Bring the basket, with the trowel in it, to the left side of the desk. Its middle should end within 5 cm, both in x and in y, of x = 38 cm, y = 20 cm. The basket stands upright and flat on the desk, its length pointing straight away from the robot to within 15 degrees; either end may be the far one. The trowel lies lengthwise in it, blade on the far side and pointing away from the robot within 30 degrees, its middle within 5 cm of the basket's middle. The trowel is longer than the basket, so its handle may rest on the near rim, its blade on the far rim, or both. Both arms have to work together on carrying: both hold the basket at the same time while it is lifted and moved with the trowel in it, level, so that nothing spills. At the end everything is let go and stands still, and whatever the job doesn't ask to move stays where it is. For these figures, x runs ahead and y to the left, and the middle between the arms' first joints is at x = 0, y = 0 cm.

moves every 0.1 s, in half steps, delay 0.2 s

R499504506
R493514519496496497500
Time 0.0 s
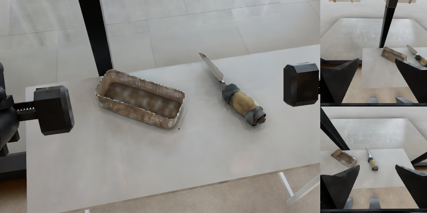C557 R568604328488567573599500517087 L444598311489561579599500514087

R487526541493490495500
R480542560489486492500
R476558574487482492500
R473576583483480492500
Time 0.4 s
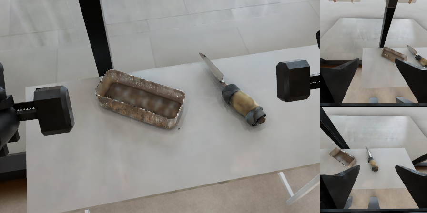C557 R567608334487571570598498520086 L444598311489561579599500514087

R470590587483478492500
R471604585483476492500
R471614581483476492500
R474622571483476494500
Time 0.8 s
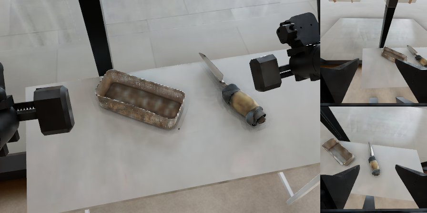C557 R562625350482579558594496534086 L443599311489561579599500514087

R478620562485478494500
R480614548486480496500
R483598536490484497500
R489574525492486499500
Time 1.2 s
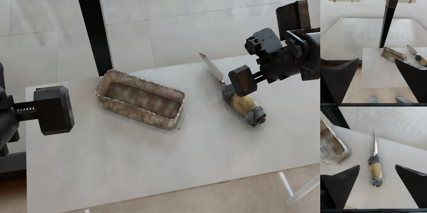C557 R557650363477587544587498549086 L443599311489561579599500514087

R492544513496492499500
R495514505
hold
hold
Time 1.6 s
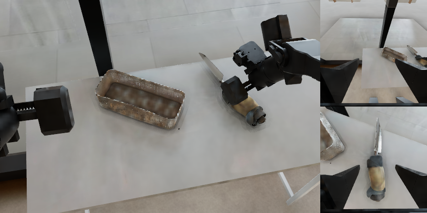C557 R556663367475589538583500556086 L443599311489561578599500514087

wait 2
R495508505500500500486
R490520511500500500486
R488524513
R490520513
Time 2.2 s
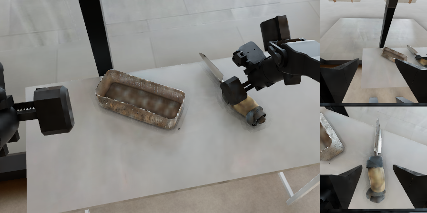C557 R555665368475589538583500556072 L443599311489561578599500514087

R492518513
R492516511
R491516509
R493512509500502500500
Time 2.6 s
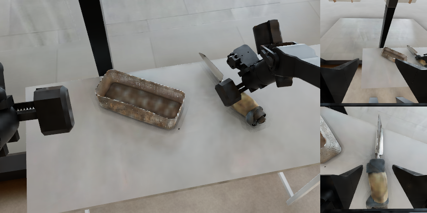C557 R553669370474589538583500556072 L443599311489561578599500514087

R493512507
R495506507
R497508506
R497508506
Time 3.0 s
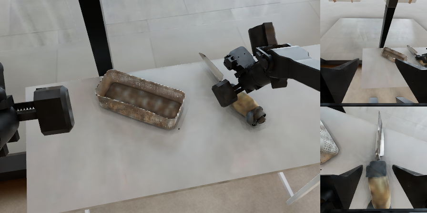C557 R552672371475589538583500555072 L443599311489561578599500514087

R497510506
R496510503
R497506506
R497506504
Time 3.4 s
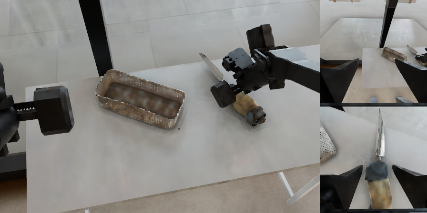C557 R551674372475589538583500555072 L443599311489561578599500514087

R497508504
R499508504
R497508506
R497506506
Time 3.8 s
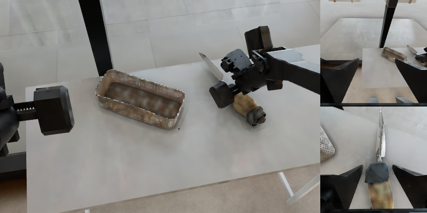C557 R551675372475589538583500555072 L443599311489561578599500514087

R497506504
R497506504
R497504504
R500504502500500500460
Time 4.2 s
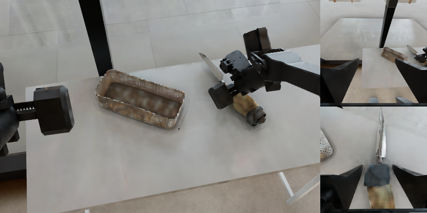C557 R551677373475589538583500555072 L443598311489561579599500514087

R499502504500500500460
R500500502500500500460
R498500500500500500460
R498500500500500500460
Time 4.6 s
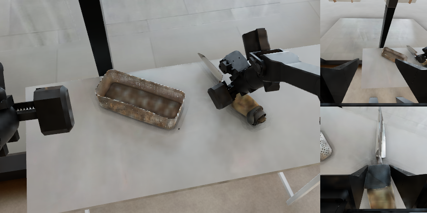C557 R550678374475589538583500555044 L443598311489561579599500514087

R500502500500500500460
hold
R498490500
R498482500
R494458501
R486438500
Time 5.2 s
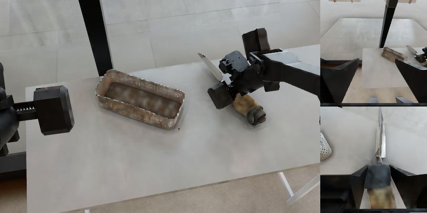C557 R550678373475589538583500555044 L443598311489561579599500514087

R476428499
R470430498
R466434498
R462436499
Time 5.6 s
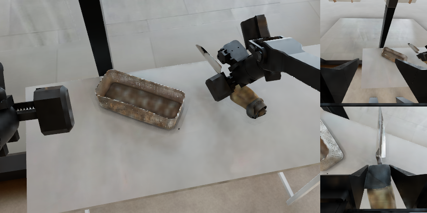C557 R547667373475589538583500555044 L443598311489561579599500514087

R462446497
R466454498
R482474500
R494486501
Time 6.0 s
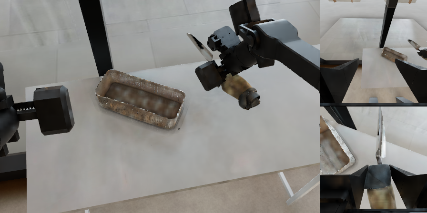C557 R539656373475589538583500556044 L443598311489561579599500514087

R500496502
hold
hold
hold
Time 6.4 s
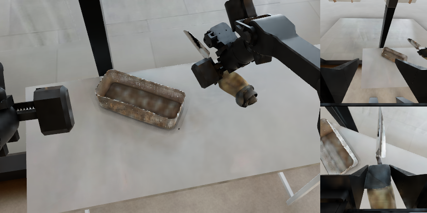C557 R538654373475589538583500556044 L443598311489561579599500514087

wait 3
R467498508506492503490
R379496514517470508490
R277496509530446514490
R218492483536432519490
R233492457534438519490
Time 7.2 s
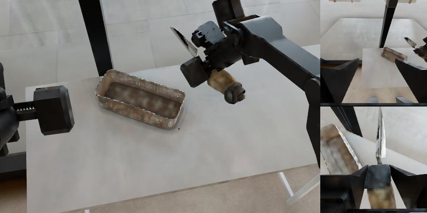C557 R523653375467585541576498565044 L443598311489561579599500514087

R320494456522458515490
R424498478509482507490
R490500501
R507500505
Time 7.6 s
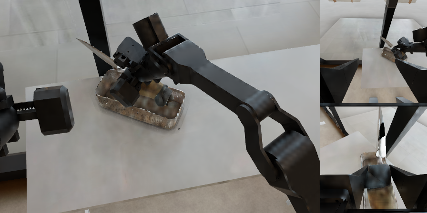C557 R478654368443572539548491587044 L443598311489561579599500514087

hold
hold
hold
hold
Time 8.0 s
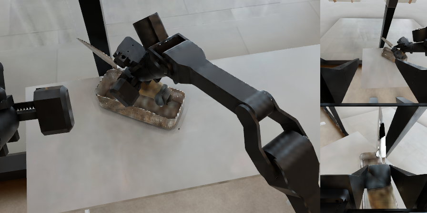C557 R478654369443572539548491587044 L443598311489561579599500514087

hold
R502514502498498500490 L500500500500500500460
R502526502496498499490 L500500500500500500460
R501528504494498501490 L500500500500498498460
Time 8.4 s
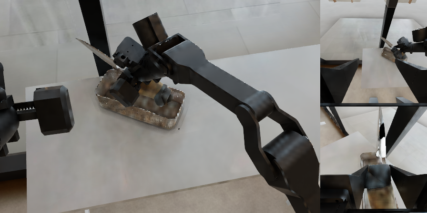C557 R478654369443572539548491587044 L443598311489561579599500514079

R502520502 L500500500500498498470
R502516500 L500500500500500500492
R502520500498498500490
R502524502496498499490
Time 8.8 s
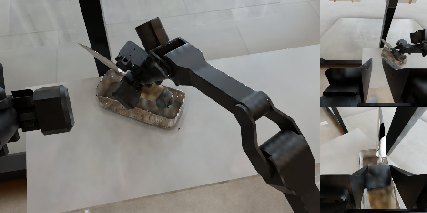C557 R479659370442573536547493588044 L443598311489561579599500514020

R500524500
R502518500498498502490 L500500500500498498500
R502518500
R502516498496498499490
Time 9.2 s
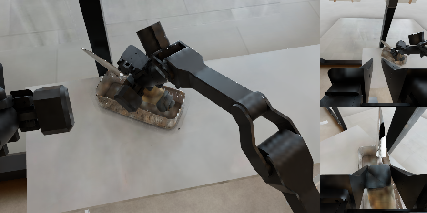C557 R479663370442574535546495588044 L443598311489561579599500514019

R504516501
R502514500
R502512500
R500512498498498502490
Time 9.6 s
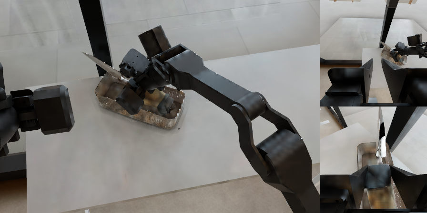C557 R480666369442574533546497589044 L444598311489561579599499514019

R500508500
R502510500
R504510501
R502510500
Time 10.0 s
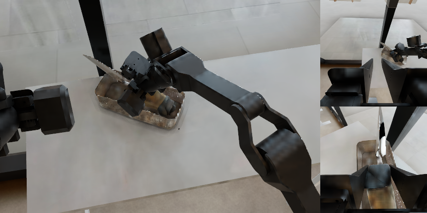C557 R480668369441574531545498589044 L444599311489561578599499514019

R502508500498500500490 L500500500500500498500
R502506498
R502508498
R504512499498500500490
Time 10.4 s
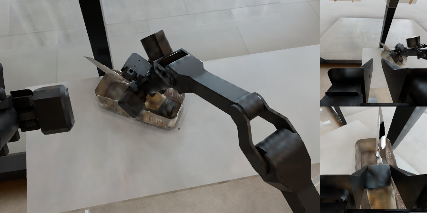C557 R480670369441574531545498589044 L444599311489561578599499515019

R504512499
R504514499496498499490 L500500500500498498500
R504512499
R504510499
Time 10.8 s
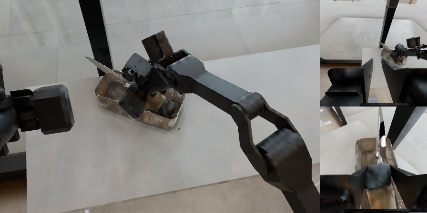C557 R481670369440574531545499590044 L444599311489561578599499515019

R502510498
R502510498
R502508498
R502510498
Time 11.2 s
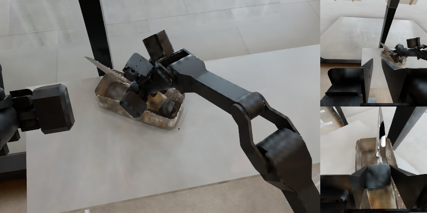C557 R481670369439574530544500590044 L444599311489561578599498515019

R502508498
R502506498
R502508498
R502508498498502498514
R502506498498500498513
R500506498498500500512
hold
R500494502
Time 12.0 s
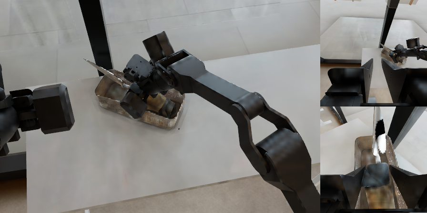C557 R481671369440575530544500590056 L444599311489561578599498515019

R498492502
hold
hold
hold
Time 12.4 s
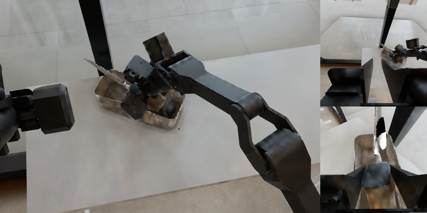C557 R481672369440575529544500590055 L444599311489561578599498515019

hold
R504488497
R513476496
R521452493
R529436492
R531440492500500500465
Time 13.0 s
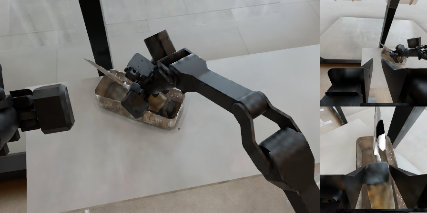C557 R483669368440575529544500590055 L444599311489561578599498515019

R529446496500500500465
R516474498500500498480
R504490501
hold
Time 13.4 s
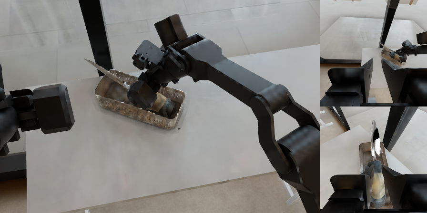C557 R488657367440575529545501589017 L444599311489561578599498515019

hold
hold
hold
hold
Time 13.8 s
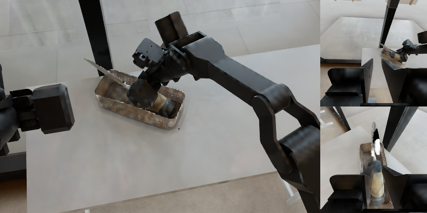C557 R488657367441575529545500590020 L444599311489561578599498515019

R516506504499498496500
R549522509496496483500
R593536514494494471500
R615540513491492464500
R610536507490492468500
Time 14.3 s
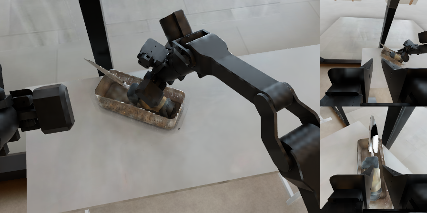C557 R495659368445579527542499591020 L444599311489561578599498515019

R575522500493492479500
R531508498497496492500
R506500499
hold
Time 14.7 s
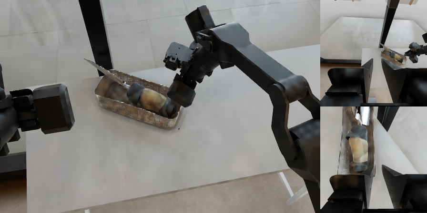C557 R513664370459589520537496593020 L444599311489561578599498515019

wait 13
L499502504
L502504512497496494500
L503510527494492487500
L507516541490486483500
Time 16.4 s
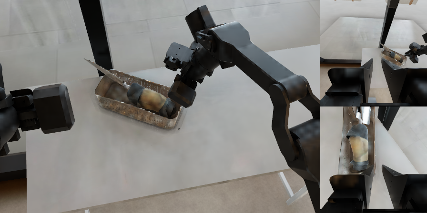C557 R513664369460589519536497593020 L444599311489561578599497516019

L509526554487482480500
L514532564485478476500
L517542573483476474500
L522554580481472473500
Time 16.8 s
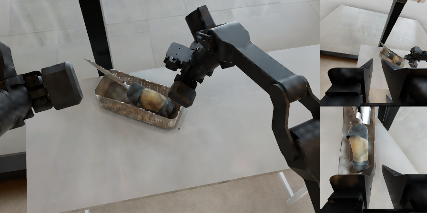C557 R513664369460589519536497593020 L445603320489569572596488526019

L526566580481468475500
L532576581479464477500
L536586577481464479500
L541594574480464481500
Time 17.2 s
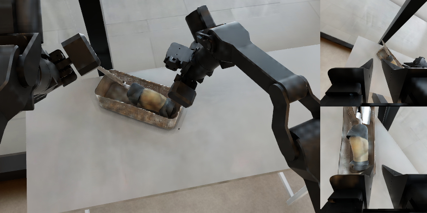C557 R513664369460589519536497593020 L450615336488580559585477548019

L544602566482462485500
L545604556483462490500
L544604546485466492500
L541600538489468494500
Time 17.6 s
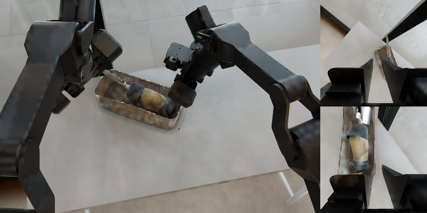C557 R513664369460589519536497593020 L458635349483588543566478571019

L538592529490470497500
L534582519492474499500
L527568512494480499500
L521550509496486499500
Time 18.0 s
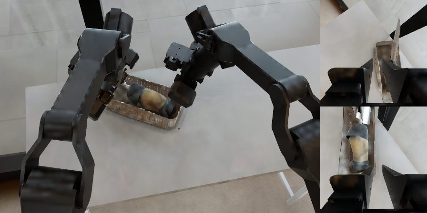C557 R513664369460589519536497593020 L467655356477592531548483586019

L509530505498492500500
L506512503
hold
hold
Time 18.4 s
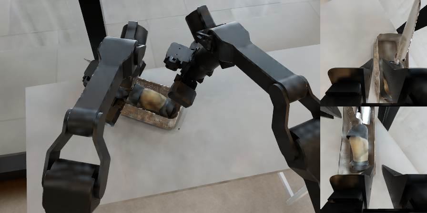C557 R513664369460589519536497593020 L470664357474593526541486590019

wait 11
R496508499 L498506502
R496512501 L498512502
R494516499 L497514504
R496516501 L498516502
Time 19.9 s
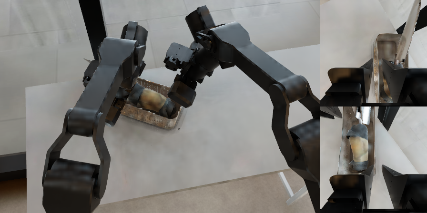C557 R513665370459589519536496593020 L470665357474593527541485590019

R496516501 L498514502
R496512499498500500500 L500512502
R496512497 L500512502
R496512499 L500510502
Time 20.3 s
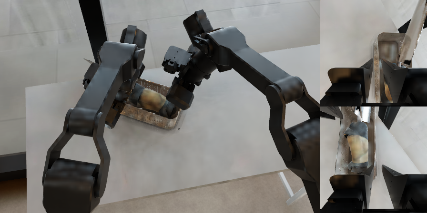C557 R512667370459589519536497593020 L469668357474593527540485590019

R498510500 L500508502
R498510502 L500508502498500500500
R498508500 L500508502
R496508499 L500506502
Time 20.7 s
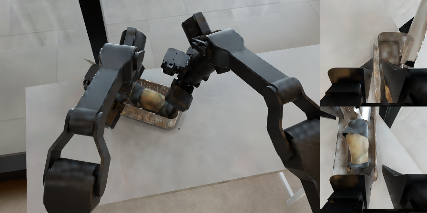C557 R512669370460590519536497593020 L469669358474593526540486590019

R496508499 L500508502
R498508502 L500510502
R498508502 L498508502
R496510501 L498508502
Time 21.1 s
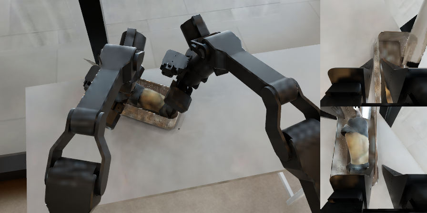C557 R511671369460590518536497593020 L469671358474593526540486590019

R498508502 L500508502
R500508500498500498481 L500506500500500500481
R500504500500500498481 L500504500500500500481
R498502500500500500495 L500502502500500500494
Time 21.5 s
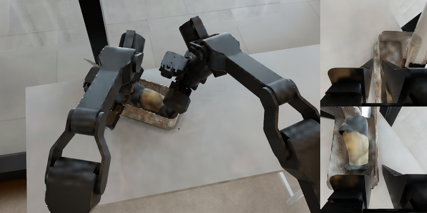C557 R510672370460590518536497593020 L468672359474593526540486591019

hold
hold
hold
hold
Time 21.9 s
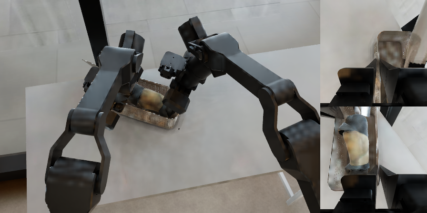C557 R510672370460590518536497593001 L468673359474593526540486591004

R500496500 L502494498
R500488498 L500488498
R496476485500506500499 L493476493500506500497
R492468473500512500499 L487466488500512500497
R487462462500516502499 L484462482500516500497
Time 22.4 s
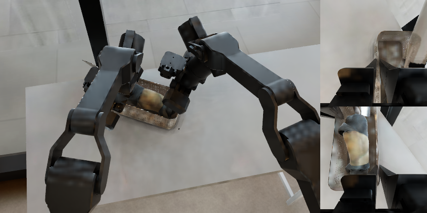C557 R510671369460590518536498593001 L468672358474593525541487590004

R486460456500518500499 L482460482502518500497
R486462454500520500499 L483462480502518500497
R484462453502520500499 L483462480500518500497
R487476462500516502499 L486474484500516500497
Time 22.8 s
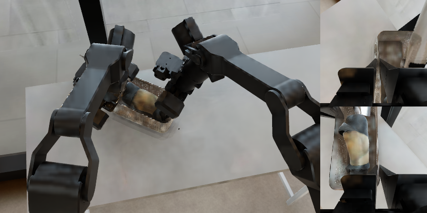C557 R507664361462590522546498589001 L464665355476593528550487586003

R488488470500512502499 L489488489500514500497
R491494475500510500499 L491496489500512500497
R490494472502510500499 L491496489502510500497
R494496485502508500499 L493494493502506500497
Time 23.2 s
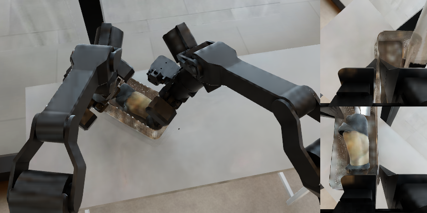C557 R504660353465590525555498584001 L461661352479593530558487580003

R494498485500508500499 L495498493500508500497
R491498479500510502499 L493500493500510500497
R491500475500512502499 L491502489500510500497
R487500474500510502499 L489502489500510500497
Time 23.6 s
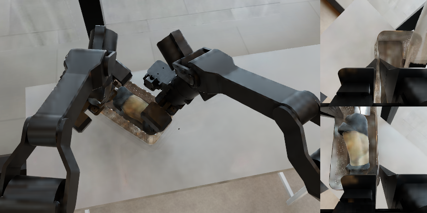C557 R503660349467590528560497580001 L460660350481593532563487577003

R487500474500510500499 L491500489502512500497
R492498485502506500499 L495498495502508500497
R492498485502508500499 L497500494500508500497
R490498481502510500499 L495500491500508498497
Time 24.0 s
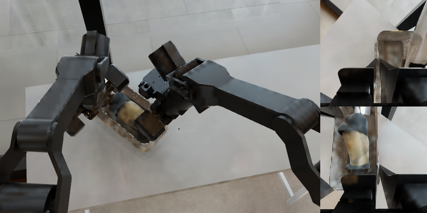C557 R501661344469590530565498576001 L458661348483593533568487572003

R489500474500512502499 L493502489500510498497
R489502474500512502499 L491502489500512500497
R489500474500510502499 L491502489500512500497
R487500474500510500499 L491502489500510500497
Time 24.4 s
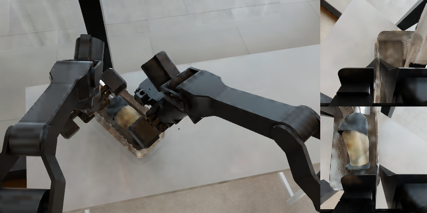C557 R499662339471590532570497572001 L456662346486593534572486568003

R489500476500512500499 L491500491500510500497
R492498483502508500499 L495500493500508500497
R490500483502508502499 L497500494500510500497
R488498480500510502499 L493502489502510500497
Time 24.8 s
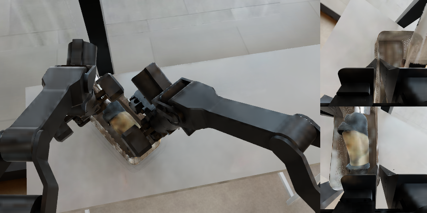C557 R496662334473590534575497567001 L454662344488593535577487563003

R487500476500510500499 L491502489502510500497
R487500476500512500499 L493502489500510500497
R487500476502512502499 L493502489500512500497
R487500474502510502499 L493502489500512500497
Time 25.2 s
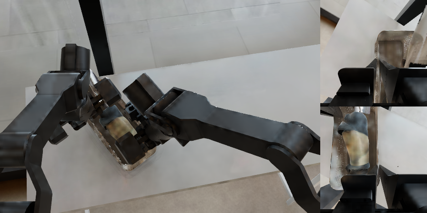C557 R494663330476590536578497562001 L453663342490593536581486558003

R487498474500510502499 L493504489500512500497
R490496483500508502499 L493502491500508500497
R490498483500510500499 L495500491500508498497
R487498480500510500499 L495502489500510500497
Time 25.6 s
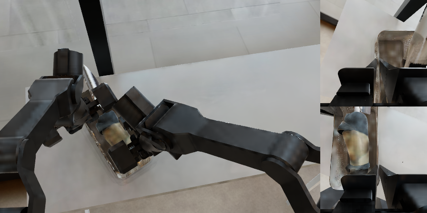C557 R492664324478590538583497556001 L451663340493593536585486551003

R485498476502510502499 L493502489500510500497
R485500476502512502499 L493502489500510500497
R485500476500512500499 L493502489500510500497
R485498478500512502499 L492502487500512500497
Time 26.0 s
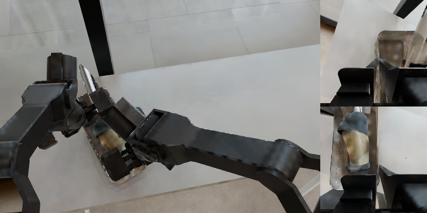C557 R489664320481590539586497551001 L450664338496593537588486546003

R485498478500510502499 L494502487500512500497
R490498483500508502499 L495502491500508500497
R490498485502508500499 L495502491500508500497
R487500480502510500499 L495502489500510500497
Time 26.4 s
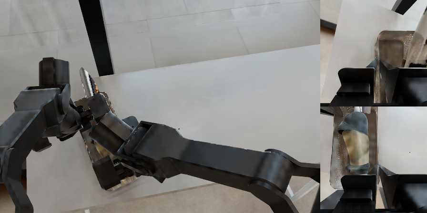C557 R486665315483590540589497545001 L448664335498593537591486539003

R483498476500512502499 L494504487500510500497
R485498478500512502499 L495504489500510500497
R487500478500510502499 L493504489500510500497
R485500480502510502499 L495502489500510500497
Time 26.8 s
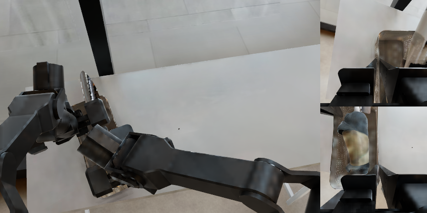C557 R484665310486590541592496539001 L447665333501593537593486534003

R486498482502510500499 L495502489500510498497
R488496484500508500499 L495502491500508500497
R493496491 L497502494
R495500493502506502499 L497504496500504500497
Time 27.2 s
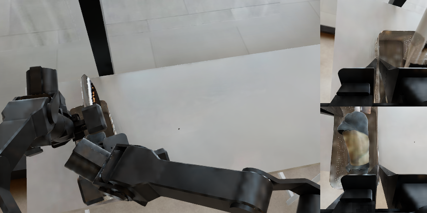C557 R481666306489590543594496533001 L446665331504593537595485527003

R495504493502506502499 L497508496500504500497
R491506491 L497508496500506500497
R493506493500504500499 L499508496
R495504493 L497508496500504500497
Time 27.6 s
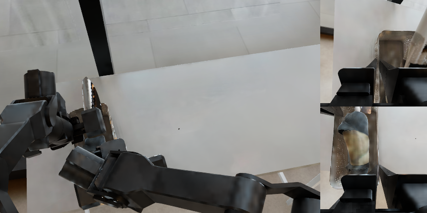C557 R480667303490590543595496530001 L446667330505593537596485524003

R495502495502504500499 L499508496
R497502496502504500499 L499508496500504500497
R496500497 L499506496
R496500499500504502499 L498508498
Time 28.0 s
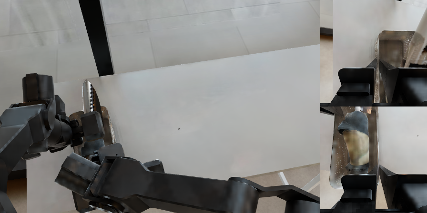C557 R478669302491590543596496528001 L445668329506593537596486522003

R498502500 L500508498
R498504502 L500508500
R498506500 L500510498
R498504502 L498510500500502500497
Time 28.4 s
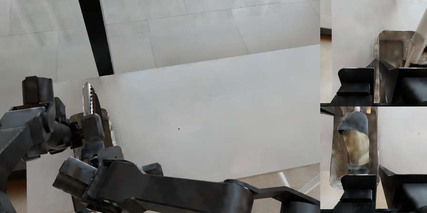C557 R478670301492590543596496526001 L445669329506593537597485521003

R500506500 L498510500
R498504500 L498510498
R498506500 L500510498
R500508500 L501510496
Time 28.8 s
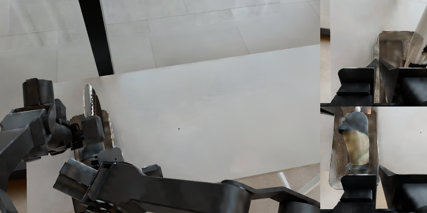C557 R478671301492590543597496526001 L445671329506593537597485520003

R500504500 L500508498
L501506496
L500504498
L501504496
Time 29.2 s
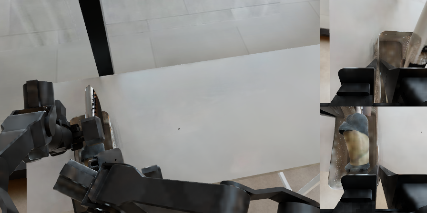C557 R477672301491589544597497526001 L445672329506592538597485520003

L501502496
hold
R502500502500502500516 L500502498498502500514
R500500500500502500516 L500502498498502500513
R500502500500500500513 L500500500500500500512
L499498504
hold
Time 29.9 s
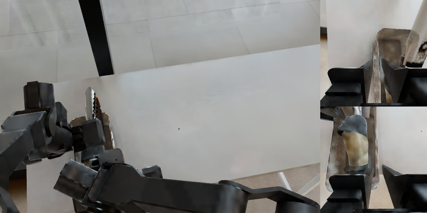C557 R478673301492589544597497524018 L445673328507593536597485519017

hold
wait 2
R501492496 L498490498
R501484492 L499482492
R504464482 L496460485
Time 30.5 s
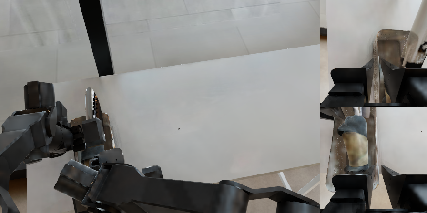C557 R478672301492589544597497524016 L445672328507593536597485519015

R510450473 L493446477
R514438468 L486432472
R518432468 L482428467
R524432469500502500540 L478428467500500500540
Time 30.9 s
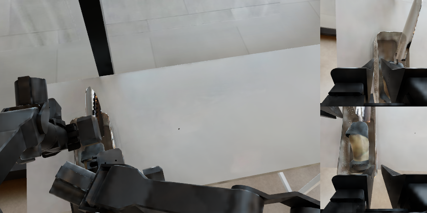C557 R479664297492589544597497525016 L444664325507593536597485520015

R528432469500500500540 L476432467500502500540
R532440474500500500540 L472436468500502500540
R533444476500500500534 L472442470500500500535
R526462485500500498520 L479460479500500500521
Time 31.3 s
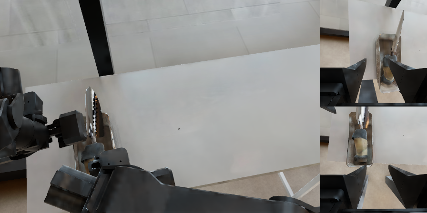C557 R483651291491589544597497525059 L440650319507593536597485520058

R517478490 L486474486
R506490497 L495488493
R502498498 L498496498
hold
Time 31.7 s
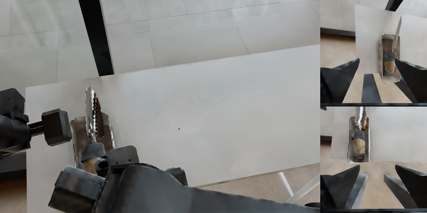C557 R488643288492589544597496525086 L436642315507593536597485520085

hold
hold
hold
hold
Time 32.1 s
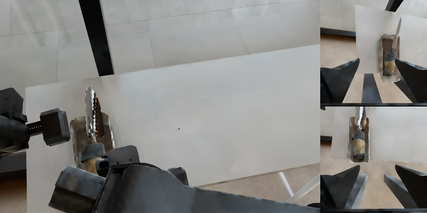C557 R488643288492589544597497525086 L435642315507593536597485520085

hold
hold
hold
hold
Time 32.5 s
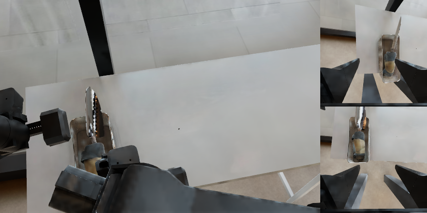C557 R488643288492589544597496525086 L435642315507593536597485520085

hold
hold
hold
hold
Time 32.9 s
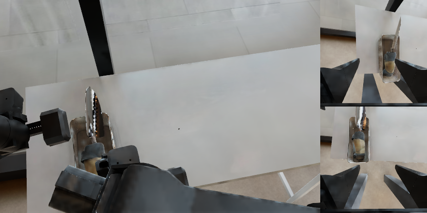C557 R488643288492589544597496525086 L435642315507593536597485520085

done
